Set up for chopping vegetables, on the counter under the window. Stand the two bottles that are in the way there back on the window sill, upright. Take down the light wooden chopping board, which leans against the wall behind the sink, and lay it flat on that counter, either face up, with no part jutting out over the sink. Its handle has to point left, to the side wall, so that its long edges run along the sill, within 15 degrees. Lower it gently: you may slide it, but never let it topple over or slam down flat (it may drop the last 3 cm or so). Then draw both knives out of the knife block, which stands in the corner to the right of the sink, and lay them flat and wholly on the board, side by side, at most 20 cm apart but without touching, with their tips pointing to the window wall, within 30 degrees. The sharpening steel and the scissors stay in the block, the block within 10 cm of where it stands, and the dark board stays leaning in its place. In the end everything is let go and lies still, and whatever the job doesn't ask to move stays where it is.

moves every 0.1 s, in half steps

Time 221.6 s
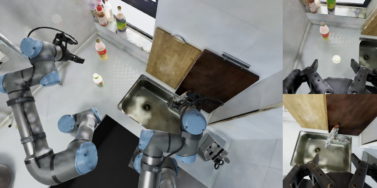C571 R564693296519589541590501456087 L409690370518588545591502459088

L503514524504502497477
L503526548506504497477
L509550587510508494478
L511560609512510491494
L515574630513512489500
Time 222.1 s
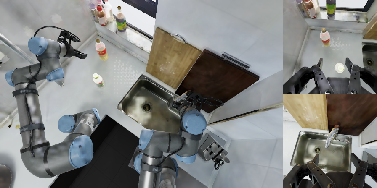C571 R564693296519589541590501456087 L410697383523584549589502455065

L515576634516512488500
L515580638516512488500
L513578638516512488500
L512572628515510490500
L513568617514510492500
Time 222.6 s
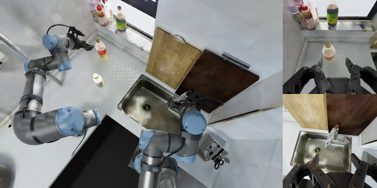C571 R564693296519589541590501456087 L413714414535575556585500447065

L510550585509508491500
L508536564506506494500
L504514530
L501506514
hold
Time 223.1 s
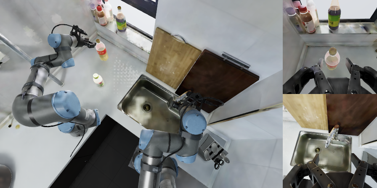C571 R564693296519589541590501456087 L414722427540571558583500444065

hold
L509518517
L519536531
L529556546
L535558549
L532554545
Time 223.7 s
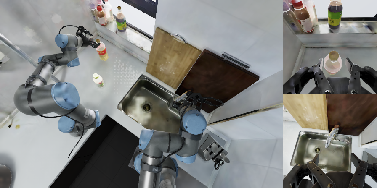C571 R564693296519589541590501456087 L419730434540571558583500444065

L527546538
L513526521
L506510510
hold
hold
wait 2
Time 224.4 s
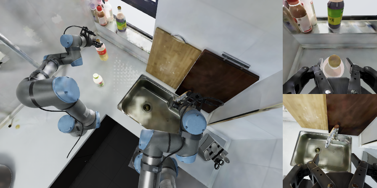C571 R564693296519589541590501456087 L422736439540571558583500444065

L500500500500500500460
L500500500500500500460
L500500500500500500460
L500498500500500500460
L500500500500500500468
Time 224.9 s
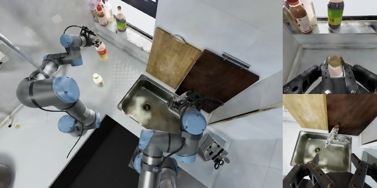C571 R564693296519589541590501456087 L422736439540571558583500444032

L500500500500500500469
L500500500500500500470
L500500500500500500470
L500476500
L500452500
L507412504
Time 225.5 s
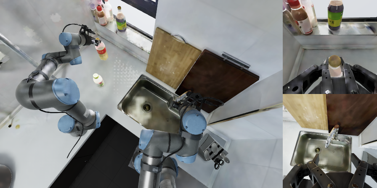C571 R564693296519589541590501456087 L422731439540571558583499444031

L516392509
L537380520
L552382529
L570388539
L575396542
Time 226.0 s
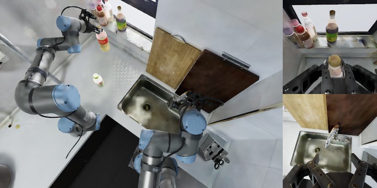C571 R564693296519589541590501456087 L433706444540571558583500444031

L566418537
L554432530
L527464517
L514482508
hold
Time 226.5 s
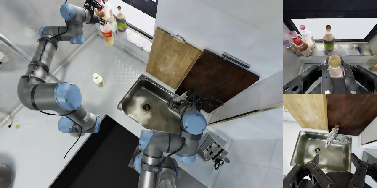C571 R564693296519589541590501456087 L441695449540571558583500444031

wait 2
L523494504
L548488508
L590480515
L609476522
L620478535
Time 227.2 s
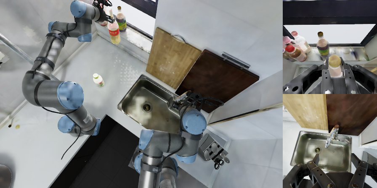C571 R564693296519589541590501456087 L455692452540571558583500444031

L613484547
L601494561
L590502568
L575506576
L571508578
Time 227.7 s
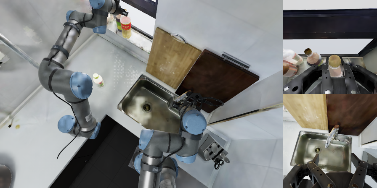C571 R564693296519589541590501456087 L477691465540571558583500444030

L555514562
L541522546
L520530522
L511532513
L503530504
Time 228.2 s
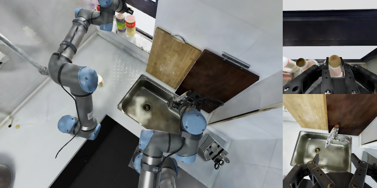C571 R564693296519589541590501456087 L486696475540571558583500444030

L501530503
L500518500
L500510500
hold
hold
hold
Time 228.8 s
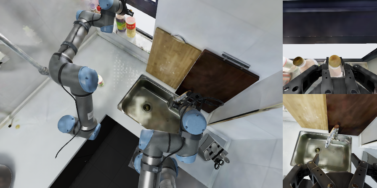C571 R564693296519589541590501456087 L486699475540571558583500444030

L500498500500500500540
L500498500500500500540
L498496499500500500540
L499496497500500500540
L486480481500500500535
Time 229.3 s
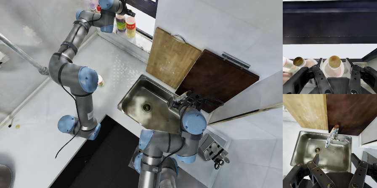C571 R564693296519589541590501456087 L486699475540571558583500444072

L475466463500500500523
L454448434500498500510
L444442419
L433468394503484499500
L431500382504474500500
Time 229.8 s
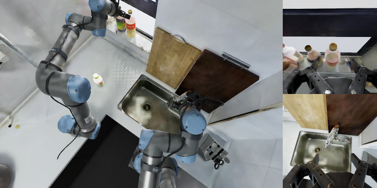C571 R564693296519589541590501456087 L476690460538571559584500446088

L430536370507462499500
L433544369507460499500
L433558369507458499500
L432556371506458501500
L435556370506458501500
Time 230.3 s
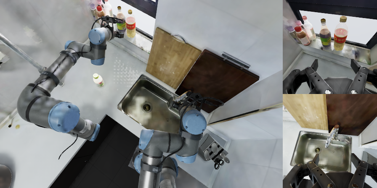C571 R564693296519589541590501456087 L459702428514567573598503479088

L435554370507458499500
L433556369507458499500
L430556370507458499500
L433556369507458499500
L433558369507460499500
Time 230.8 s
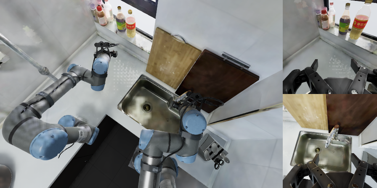C571 R564693296519589541590501456087 L445714401491563577600503509088

L433558369507460499500
L431558368507458499500
L435560370507458499500
L437564371506460501500
L453590387504468500500
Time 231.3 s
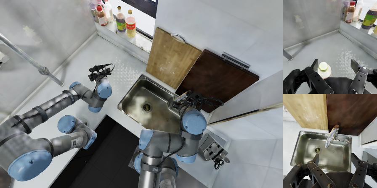C571 R564693296519589541590501456087 L429729368465558573590501543088

L468610400503474499500
L492626432502486501500
L505620455502494501500
L511596476
L508570482
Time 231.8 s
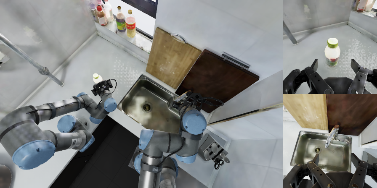C571 R564693296519589541590501456087 L428754355458557571586500551088

L505534491
L500516496
hold
hold
L488512518
L477522538
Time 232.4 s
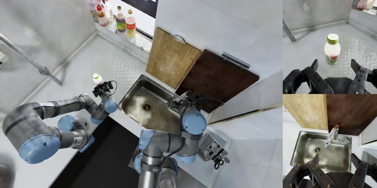C571 R564693296519589541590501456087 L427758356458557571586499551088

L466538552
L467542555
L464548556
L466546557
L469542547
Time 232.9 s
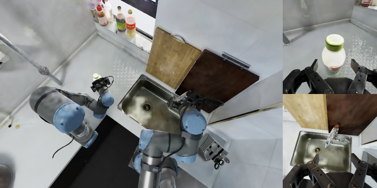C571 R564693296519589541590501456087 L420766368458557571586499551088

L476534539
L487518523
L494508510
hold
hold
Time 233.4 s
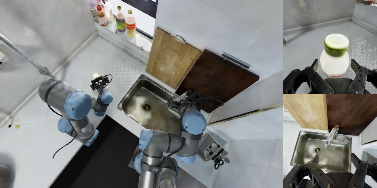C571 R564693296519589541590501456087 L417770373458557571586500551088

hold
L500500500498500499460
L500500500498500499460
L500498500500500500460
L500498500500500500460
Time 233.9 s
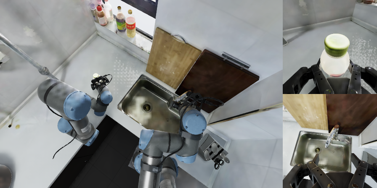C571 R564693296519589541590501456087 L417770373458557571586500551068

L500498500500500500460
L500498500500500500460
L500474500500500500460
L500450500
L510414508500502500490
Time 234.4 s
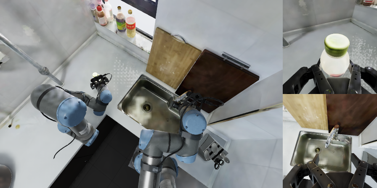C571 R564693296519589541590501456087 L417767372458558570586500551067

L518400517502504501490
L543392538502514501490
L559402554502520501490
L580412570500528500490
L586420573501528498490
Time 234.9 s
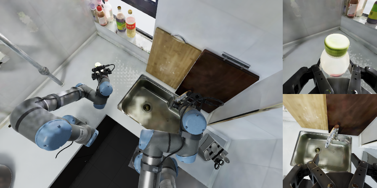C571 R564693296519589541590501456087 L427745381466557575591501541067

L589426575501530498490
L586428573500528500490
L571440562500524500490
L559450551500520500490
L531474526500510500490
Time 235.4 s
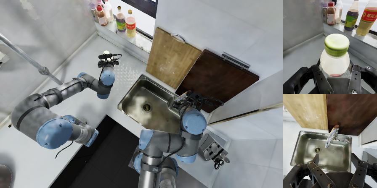C571 R564693296519589541590501456087 L445730397484557580598500520067

L514488512
hold
hold
hold
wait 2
R505492524508498498460 L519498515500508500490
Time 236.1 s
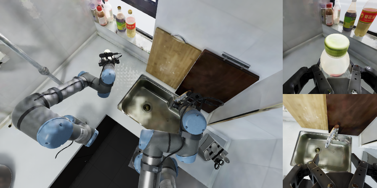C571 R564693296519589541590501456087 L446729398484558580598500520067

R512484548516496493460 L537496528500518500490
R521476585526494489460 L568492551500532500490
R525470603533494486460 L584490563500540500490
R528466618538492485460 L600488576500546500490
R528464618538492485460 L603488578501548498490
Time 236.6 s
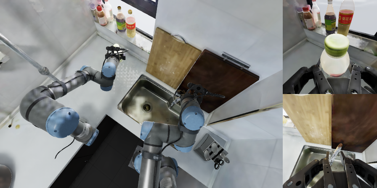C571 R569686317524574562592503461025 L464727411507558581600500491067

R527464620538490485467 L604486581501550498490
R528464618538490485483 L606488582502550501490
R528464618538490485492 L607488582502550501490
R528464618540492486500 L609490583500548500490
R527464620540492486500 L600492583500540500490
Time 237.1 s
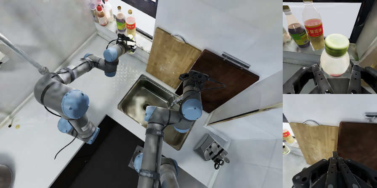C571 R575677344526548584595503468000 L489725429538557573589500454067

R527462620540492486500 L594498582500530500490
R528464614536492485500 L583504581500518500490
R527466609536492485500 L579506580500512500490
R520474584527494488500 L573508579
R515482563521496491500 L571510578
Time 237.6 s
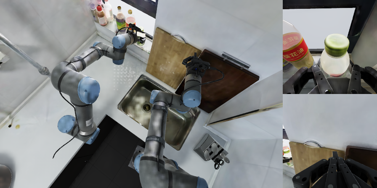C571 R580670367525522594597500474000 L506725446546557568583500444067

R507490529509498496500 L554516560
R504496514 L539522545
L520530522
L513532514
L503532504
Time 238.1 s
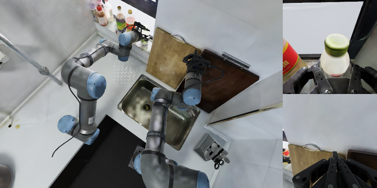C571 R581669371525518595597500475000 L514730456546557568583500444067

L502530501
L500518500
L500508500
hold
hold
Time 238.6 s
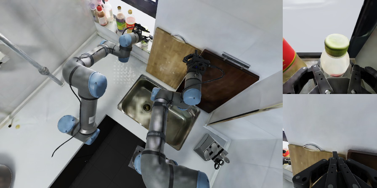C571 R581669371525518595597500475000 L514734456546557568583500444067

R504502523 L499500497500500500515
R506506547 L499500497500500500515
R509510567 L497498496500500500515
R508510568 L497498496500500500509
R505516549 L485484478
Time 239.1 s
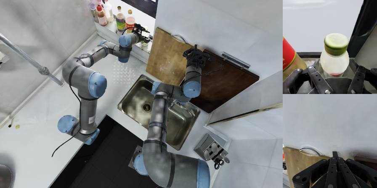C571 R583670381525517595597500475000 L514734455546557568583500444082

R502524529 L474472460
R500528509 L454452434
R500526504 L445444422
R500522500 L447428409494492494500
R499522502 L459418409490486490500
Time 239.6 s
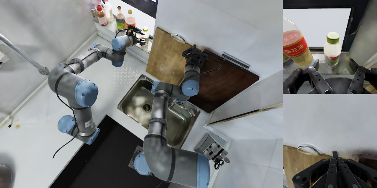C571 R583674384525517595597500475000 L505724441546557568583499444082

R499516502 L487402413477470480500
R499512502 L508392415471462475500
R491510491 L524380415463452468500
R484508480 L523374412464450466500
R477508467 L525370413462450465500
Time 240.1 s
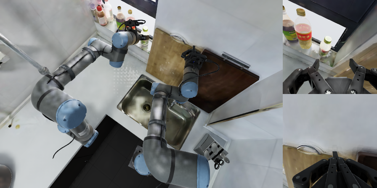C571 R581674381525516596597500475000 L506697420537566566593468480082

R475508463 L525372413462450465500
R472508459 L535378412460450464500
R471508461 L546384409460448464500
R477510467 L576404412462450465500
R481510473 L599424416464450466500
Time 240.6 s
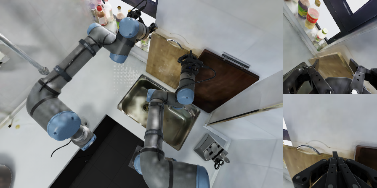C571 R576674373525516596597500475000 L518671399532575558578445529082

R490510485 L623454422466456470500
R494510494 L630466426468458471500
R499510502 L623478438472464476500
R499510502 L610482446475468479500
R500510500 L579488461481478485500
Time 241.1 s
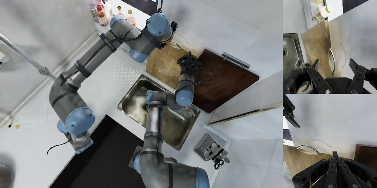C571 R575674371525516596597500475000 L545663385532581549552442562082

R500510500 L558492470486484488500
R499510502 L528498486494492494500
R499510502 L513500493
R499510502
R499510502
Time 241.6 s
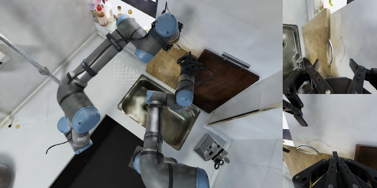C571 R575674371525516596597500475000 L550663382532582548546442567082

R499510502
R499510502
R499510502
R499510502
R499510502
R499510502
R499510502
R499510502
R499510502
R499510502 L505510503500500500460
R499510502 L510520508500500500460
R499510502 L514530512500500500460
R499510502 L515534515499500502460
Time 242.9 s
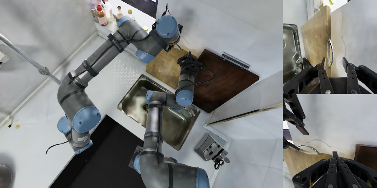C571 R575674371525516596597500475000 L552666383532582548546442567044

R499510502 L514532517500500500474
R499510502 L512528516500500500483
R499510502 L510524515
R499510502 L508522514
R499510502 L508524514
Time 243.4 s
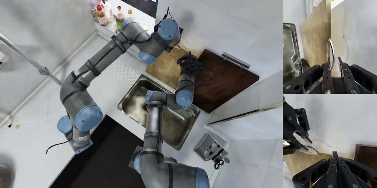C571 R575674371525516596597500475000 L554672386532582548546442567023

R499510502 L507522513
R499510502 L504516509
R499510502 L502508505
R499510502 L501504503
R499510502 L501504503
R499510502 L501504503
R499510502 L501504503
R499510502 L501504503
R499510502 L499504502
R499510502 L499504502
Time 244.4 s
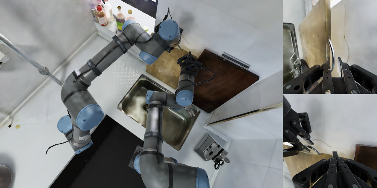C571 R575674371525516596597500475000 L555673387533582548546442567023

R499510502 L499504502
R499510502 L499504502
R499510502 L499504502
R499510502 L499504502
R499510502 L499504502499500502478
R499508502 L499504502499500502478
R499506502 L499504502500500500480
R499506502 L499498502501498498491
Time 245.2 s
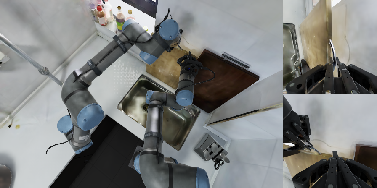C571 R575674371525517595597500475000 L555674387532582547547443567010

R497490496 L496498503500498500491
R497474494 L496498503500498500490
R497470469 L494492499
R500476447 L492484498
R500488422 L483474493
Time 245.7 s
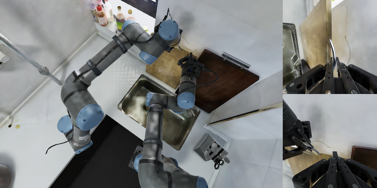C571 R574669365525517595597500475000 L554674387531582547547443568010

R499490415 L478466495
R498492412 L471462495
R500490413 L467464498
R501492432 L466472499
R501494445 L473474499
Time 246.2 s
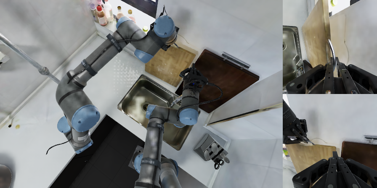C571 R574667347525517595597500475000 L548670387531583547547444568009

R500500475 L485480498
R500500488 L494480499
L497484498
L497484498
L498484499
L497486501
L497486501
L498486499
L498484499
L498484499
L498484499
L498484499
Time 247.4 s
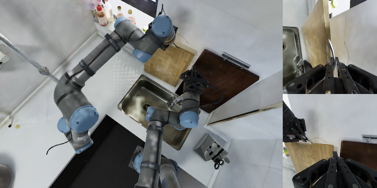C571 R574667344525517595597500475000 L547669386531582547546443568009

L500486500
L500492500
L500494500
hold
hold
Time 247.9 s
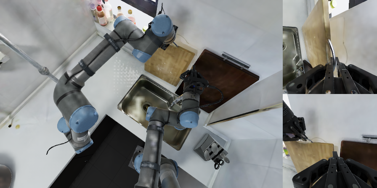C571 R574667344525517595597500475000 L547668386532582548546443568009

R505506482492500498540 L494498499500498500492
R509510466482502495540 L488498498500494500492
R515514440470504488540 L475500495500488500492
R518516430463504484530 L469502494500486500492
R522516419460504482517 L460502489500480500492
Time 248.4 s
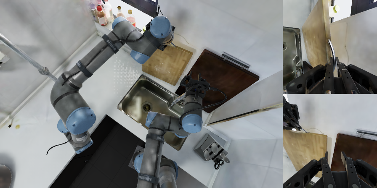C571 R577670334528534590596488475041 L542668386528582550541443571009

R523518417457504483500 L454498488500476500492
R522518414457506483500 L442500486500470500492
R523516417457506483500 L435502485500468500492
R523516417457506483500 L423504482500462500492
R523516417457504483500 L417502481500460500492
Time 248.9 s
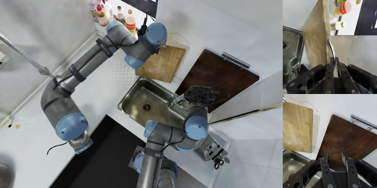C571 R582675315538558572592466479043 L528668383515582556522442579009

R521518416457504483500 L410504480499454502492
R521518416457504483500 L409502482500452500492
R521518416457504483500 L413504484500450500492
R521516416457504483500 L417504488500450500492
R521516416459504484500 L432506494500448500492
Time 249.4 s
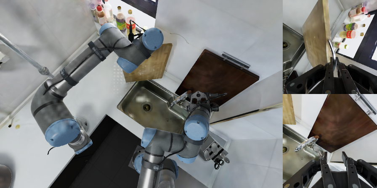C571 R587680295549574547586449491043 L509669379493582557490443581009

R521516416457506483500 L440506501500446500492
R521518416457506483500 L450506507500446500492
R523516417457504483500 L457510508499448502492
R521520420459504484500 L460510510499452502492
R519526421457504483500 L463510509500456500492
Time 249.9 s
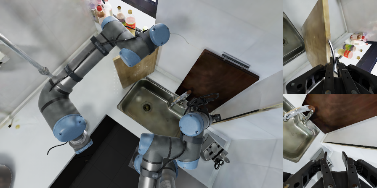C571 R592685276560578518578438508043 L498670380471582549459443571009

R515534428457506483500 L466510508500460500492
R513540432457504483500 L469508506499462502492
R509550439457504483500 L474506506499468502492
R508556440457504483500 L476506505499472502492
R505564446457506483500 L481506505502478501492
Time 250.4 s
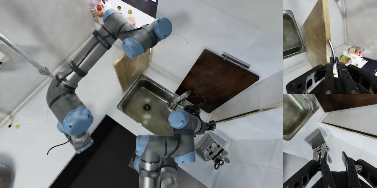C571 R595695261571570489570434528043 L491671381460582540441443558009

R503566449457506483500 L484506505499480502492
R500572454457506483500 L486506504499486502492
R500572454457504483500 L489506503499488502492
R500574454457504483500 L495512502
R500572454457504483500 L496518503
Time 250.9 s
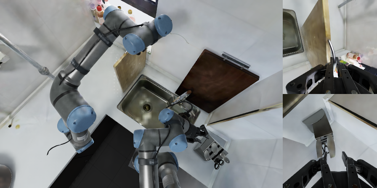C571 R595710252578554467563437546043 L489671381456582536436443551009

R500572454457506483500 L495520504
R500572454456506485500 L493516505
R501570457456504485500 L483514509
R500566459459504484500 L474512513
R500500500500500500500 L500500500500500500492
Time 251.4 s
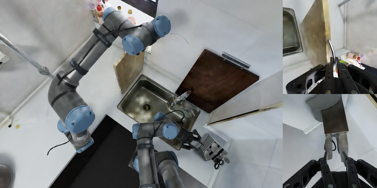C571 R595726241582529450557448564043 L488673383456582537436443551009

R500500500500500500500 L500500500
R500492504 L500498500
R500518488489500496500 L506496497
L506504497
L500504500
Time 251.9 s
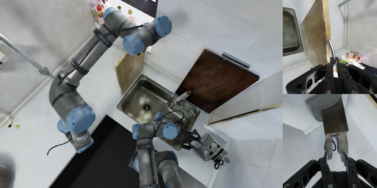C571 R595726241582529450557448564043 L489672382456582537436443551009

L500504500
hold
R499512493493502496500 L500506500
R501522487487502495500 L499508497495500504492
R501528482483502493500 L496512500
R500522484487502495500 L493512501
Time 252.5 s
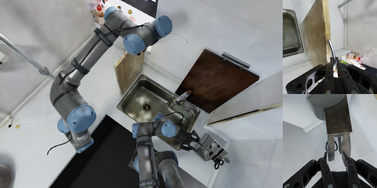C571 R595730239582523447556451567043 L489673382456582536436443552009

R500514491493502496500 L483510511
R500506496 L475508516
L459506528
L448506535
L427510549
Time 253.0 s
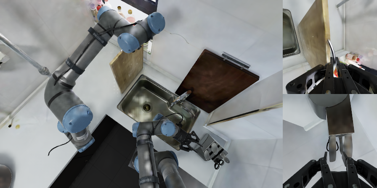C571 R595731239582521446556452567043 L481673387456582536436443552009

L413514557
L399520567
L392524571
L390530574498500499491
L390532574497500498491
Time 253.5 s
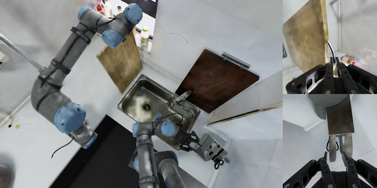C571 R595731238582521446556452567043 L458678403456582536436443552009

L391538572496500495491
L391544572494500494491
L396556568492500493491
L398562569490500492491
L402570565488500489491
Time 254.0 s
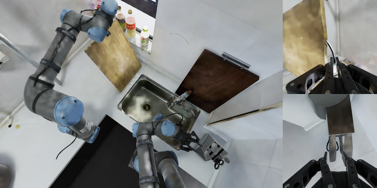C571 R595731238582521446556452567043 L434688419461586532433450554010

L403574563487500486491
L407584560487500486491
L410590560487500486491
L416598556485500485491
L421602552484502484491
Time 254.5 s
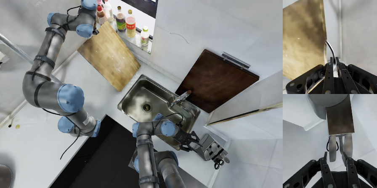C571 R595731238582521446556452567043 L414706433472593524428463558010

L425610548484502484491
L429616545485500485491
L438624541485500485491
L446628536484500484491
L455632528484500484491
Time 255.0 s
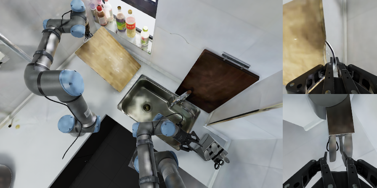C571 R595731238582521446556452567043 L399731443484598514424478562010

L460636523484500484491
L470640518484500484491
L473640515484500484491
L483634509485500485491
L485628506487500486491
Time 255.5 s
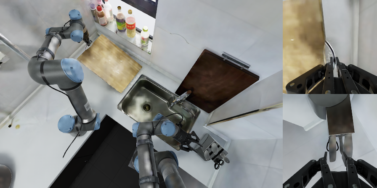C571 R595731238582521446556452567043 L393757447494600505423493563009

L493616501487500486491
L494610499489500487491
L499596497490500490491
L499588497490500490491
L500572496490500492491
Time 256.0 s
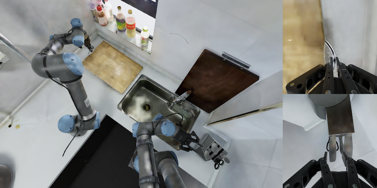C571 R595731238582521446556452567043 L391781448504600497422505563010

L499562497492500493491
L499546497496500495491
L500540496496500495491
L500522496
L500514496
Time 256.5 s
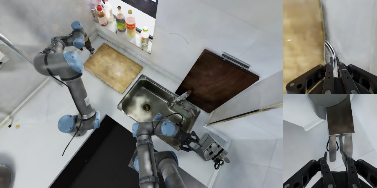C571 R595731238582521446556452567043 L391788449507600495423509563010

L500508496
L500508496
L500508496
L500508496
L500506496
L502504497
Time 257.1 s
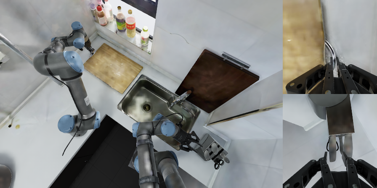C571 R595731238582521446556452567043 L391789448507600494423509563010

hold
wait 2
R517504486497502501500 L501500498500500500514
R533508473495504504500 L500500500500500500509
R543510464495504504500 L500498500500500500509
R538510468496504503500 L500496500
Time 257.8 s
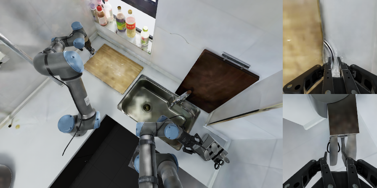C571 R600732235580521444559455567043 L391789448507600494423509563019

R536508472 L501472498503498504500
R535510474 L502450497505494507500
R533508477 L504418484506490510500
R530508480 L506408473506488510500
R518504487 L506408464507490508500
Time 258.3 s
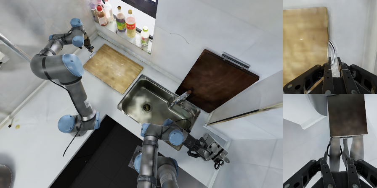C571 R608734229580521443559455567043 L392775445502600498419503558018

R507502495 L504422463506492506500
L502456476
L500480491
hold
hold
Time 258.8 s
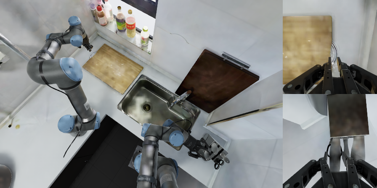C571 R608734228580521443559455567043 L392768441500600500417500556018

R500498500500500500460 L495482481500500500540
R500498500500500500460 L490464465500500500540
R500498500500500500460 L480436436500500500540
R498498499500500500468 L474422426500500500538
R498498499500500500468 L472414418500500500525
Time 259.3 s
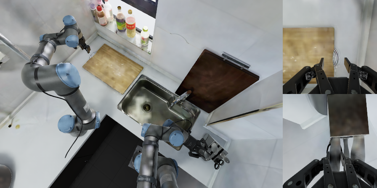C571 R608734228580521443559455567032 L389758432500600500417500556058

R500498500502500501468 L473418421500500500512
R497488496 L480436436
R495478493 L485452453
R487458486 L493476476
R483446481 L497488489
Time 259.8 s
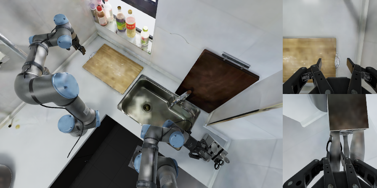C571 R607730227580521443560455567032 L385745419500600500417500556070

R477426476 L499500497
R474416472
R473408471
R473410471
R477424476
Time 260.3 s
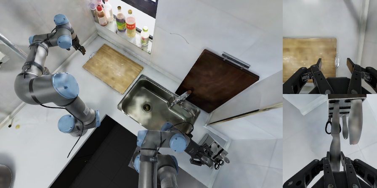C571 R601710220580521443559455567032 L385745419500600500417500556070

R482436479
R491464488
R496484495
hold
hold
R480496519
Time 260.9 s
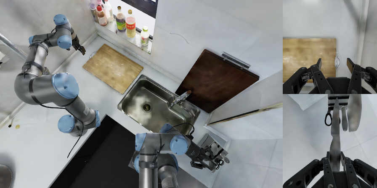C571 R599703218580521443560455567032 L385745419500600500417500556070

R459490537
R425486568
R407484586503502502490
R390496608516506509490
R383506616526510515490
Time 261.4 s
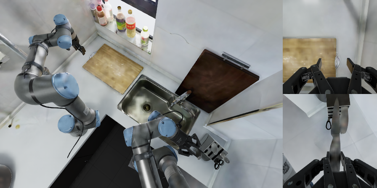C571 R580701236577527443562453563032 L385745419500600500417500556070

R380522621536512522490
R382526622539514524490
R381530624543516526490
R381530624541516525490
R381530624541516525490
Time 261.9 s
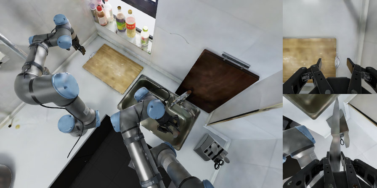C571 R553708264563559449578451539032 L385745419500600500417500556070

R381530624541516525490
R380530626542516523490
R381530624541516525490
R383534625539516524490
R385536626539514524490
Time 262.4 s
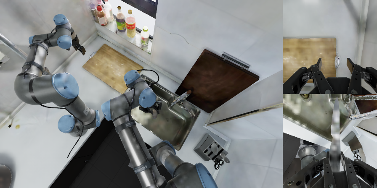C571 R528714290545582463589458515032 L385745419500600500417500556070

R386544627537514520490
R389546626535512519490
R393554626531512519490
R395558627529510518490
R398568626525510516490
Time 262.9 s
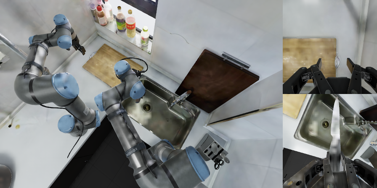C571 R501727322526595486596473495032 L385745419500600500417500556070

R401572626523510513490
R406576624521508512490
R409580623519508511490
R410582621517506510490
R409584623517506511490
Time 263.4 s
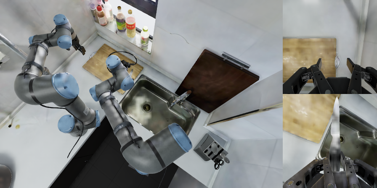C571 R479744350517599500597483485032 L385745419500600500417500556070

R411582624517506511490
R411584624517506511490
R411582624517508510490
R410584621517506510490
R418580615516506509490
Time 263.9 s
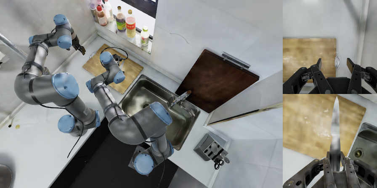C571 R461761376509599512597493479032 L385745419500600500417500556070

R423576606514506508490
R446564577510506506490
R460558551507504504490
R481550526
R485546519503500502490
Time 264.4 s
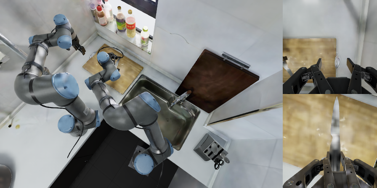C571 R448776393505598519597500475032 L385745419500600500417500556070

R490542513
R492544510
R495542504
R496536503
R500522500
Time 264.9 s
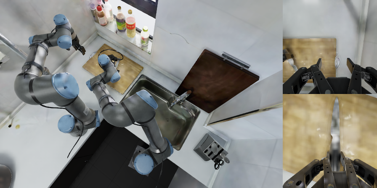C571 R447785394505598520597500475032 L385745419500600500417500556070

R500512500
R502504501
R502504501
hold
hold
hold
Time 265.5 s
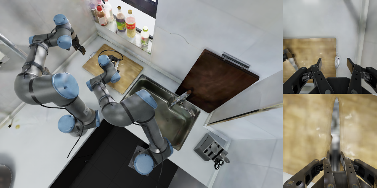C571 R447786394505598520597500475032 L385745419500600500417500556070

R500500500500500500528
R500498500500500500528
R500496500500500500528
R500494500500500500522
R504466497500500500509
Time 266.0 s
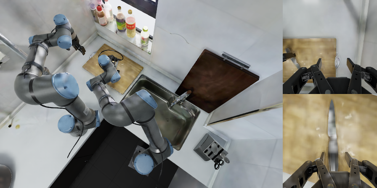C571 R447785394505598520597500475059 L385745419500600500417500556070

R505440496
R525406471495498497500
R544396445490496494500
R570398406483494490500
R582412385479492488500
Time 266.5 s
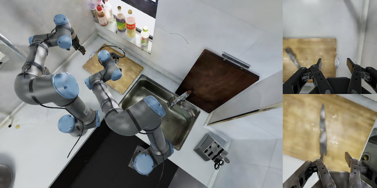C571 R456766382509599513597494478060 L385745419500600500417500556070

R591418372476492486500
R593416373476492486500
R593416373476492486500
R593416373475490488500
R591416372475490488500
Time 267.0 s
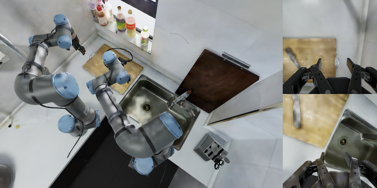C571 R477747353520598494597480488060 L385745419500600500417500556070

R593418373475492488500
R594418372476492486500
R593418373476492486500
R598422373476490486500
R601428375474490485500
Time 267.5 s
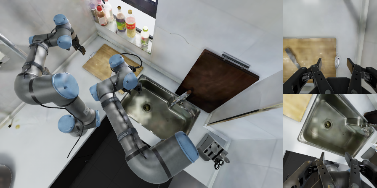C571 R496730327530593478595469498060 L385745419500600500417500556070

R612436377472490484500
R615442379470490484500
R623454381469490483500
R627460383467488482500
R636472388465488481500
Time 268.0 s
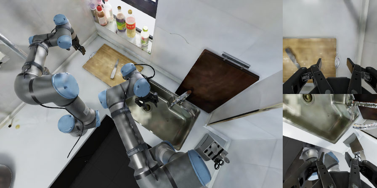C571 R526717297546578458589457517060 L385745419500600500417500556070

R640478392463488480500
R644488397463488480500
R645490400462486481500
R647494401462486481500
R646496402461486480500
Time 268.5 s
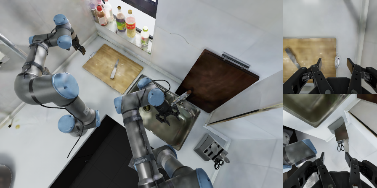C571 R559715274562555443578453540060 L385745419500600500417500556070

R645500404463488480500
R644504406465488481500
R634514419470490484500
R626524430476492486500
R615534445481494489500
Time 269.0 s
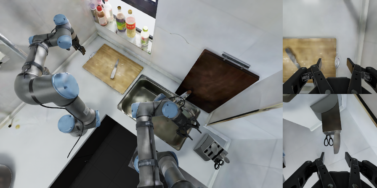C571 R590718255573531438568454557060 L385745419500600500417500556070

R610540449484494491500
R585534462488496493500
R565528470491498495500
R531514485
R513506493
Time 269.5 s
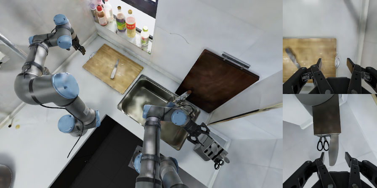C571 R606724248575523438565456562060 L385745419500600500417500556070

hold
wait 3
R515504485
R531508474
R540512465
R535510469
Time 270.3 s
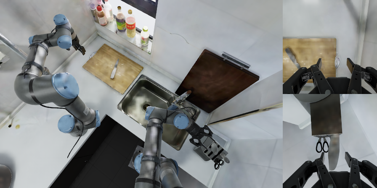C571 R611725244575523438565456562060 L385745419500600500417500556070

R532510472
R532510472
R530510475
R527508476
R515504485
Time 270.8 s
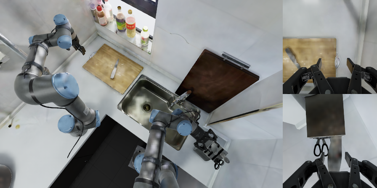C571 R618727239575523438565456562060 L385745419500600500417500556070

R507502492
hold
hold
R501500498499498502460
R501498498499498502460
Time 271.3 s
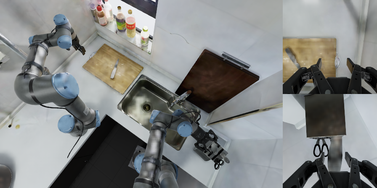C571 R618727238575523438565457563051 L385745419500600500417500556070

R499498497500498500460
R498498499500500500460
R498498499500500500460
R500498500500500500460
R496486495500500500460
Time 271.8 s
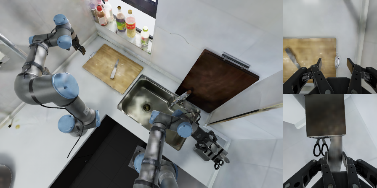C571 R618727238576523439564457563041 L385745419500600500417500556070

R493474492
R484448484
R480430478
R473408471
R472402468
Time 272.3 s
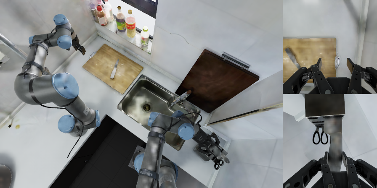C571 R614715234575523439565457563041 L385745419500600500417500556070

R468396466
R468396466
R468394466
R470396467
R474410469
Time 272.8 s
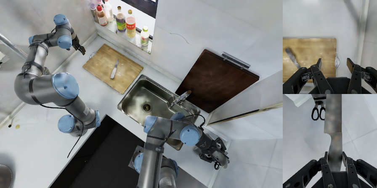C571 R607689226575523439565457563041 L385745419500600500417500556070

R478424474
R487458486
R494482494
hold
hold
R478496515
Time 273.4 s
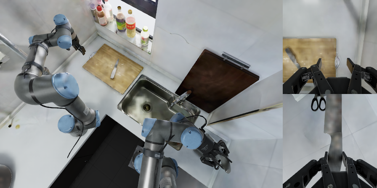C571 R604682223575523439565457563041 L385745419500600500417500556070

R456490530
R421484557504502500490
R399482570505502503490
R379492591517506510490
R371500600528510516490
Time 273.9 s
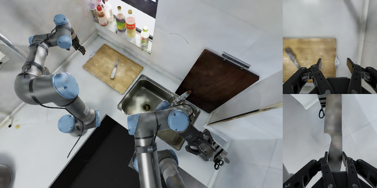C571 R584679238573530439568455558041 L385745419500600500417500556070

R368512610543514522490
R368516610545516525490
R370518611549516527490
R370518611549518527490
R369518613550518525490
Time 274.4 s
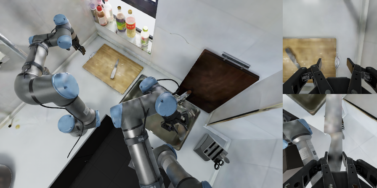C571 R556682261558562447581453534041 L385745419500600500417500556070

R370518611547518526490
R369520613547516526490
R371524614547516526490
R374534615545516525490
R379542616542516523490
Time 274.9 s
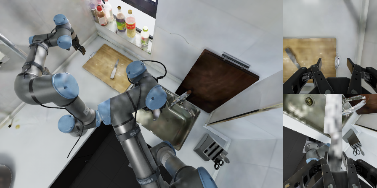C571 R524689290534590472594465503041 L385745419500600500417500556070

R388558616538514521490
R393568615536512518490
R405582614530510516490
R409590614526508515490
R422604612521508512490
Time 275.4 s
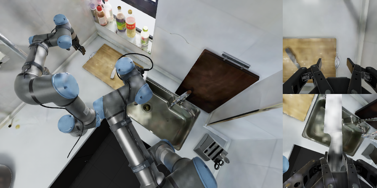C571 R501706316519598494597480488041 L385745419500600500417500556070

R428612609517506510490
R436618607514506508490
R437618605514504508490
R438620603514506508490
R440620604514506508490
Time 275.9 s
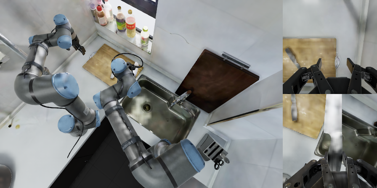C571 R486733341512599505598489482041 L385745419500600500417500556070

R440620604512506507490
R439620606512504507490
R439620606513504505490
R440622604515504506490
R446612593512504507490
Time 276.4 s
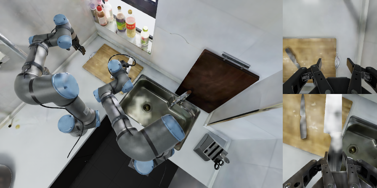C571 R472760364508598515597496477041 L385745419500600500417500556070

R451602585510504506490
R465578558507504504490
R477564538505502503490
R487546520
R490546513
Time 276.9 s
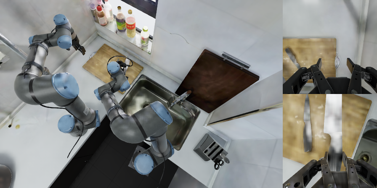C571 R465777375505598520597500476041 L385745419500600500417500556070

R492542510
R493542508
R495540504
R497536501
R499522502
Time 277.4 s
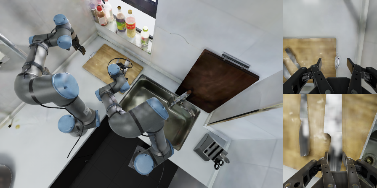C571 R464785376505598520597500476041 L385745419500600500417500556070

R500510500
hold
hold
hold
R500498500502502501521
R500496500500502500521
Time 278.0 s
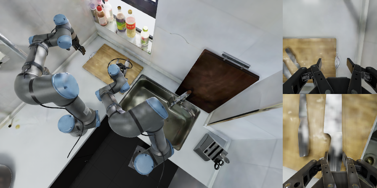C571 R464786376505598520597500475041 L385745419500600500417500556070

R500494500500500500521
R499492502500500500516
R499474502
R500456500
R501424498
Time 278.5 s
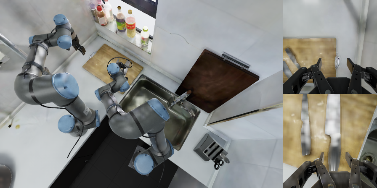C571 R464782376505598520597500475062 L385745419500600500417500556070

R505408496
R510396487
R516396479
R519402474
R520406477
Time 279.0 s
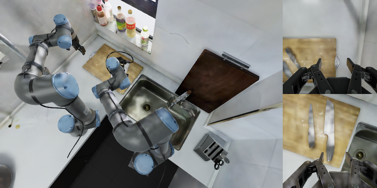C571 R467759372505598520597500475062 L385745419500600500417500556070

R514430483
R511446488
R506474494
R502486497
hold
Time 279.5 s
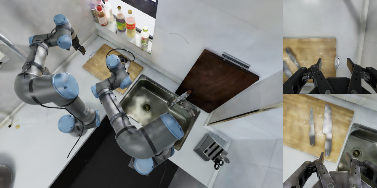C571 R469750370505598520597500475062 L385745419500600500417500556070

hold
hold
hold
hold
hold
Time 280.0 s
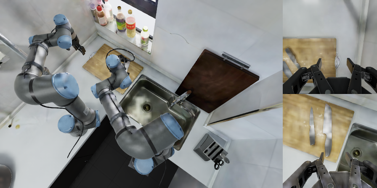C571 R469750370505598520597500475062 L385745419500600500417500556070

hold
hold
hold
hold
hold
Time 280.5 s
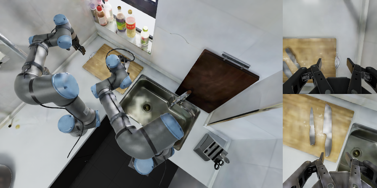C571 R469750370505598520597500475062 L385745419500600500417500556070

done
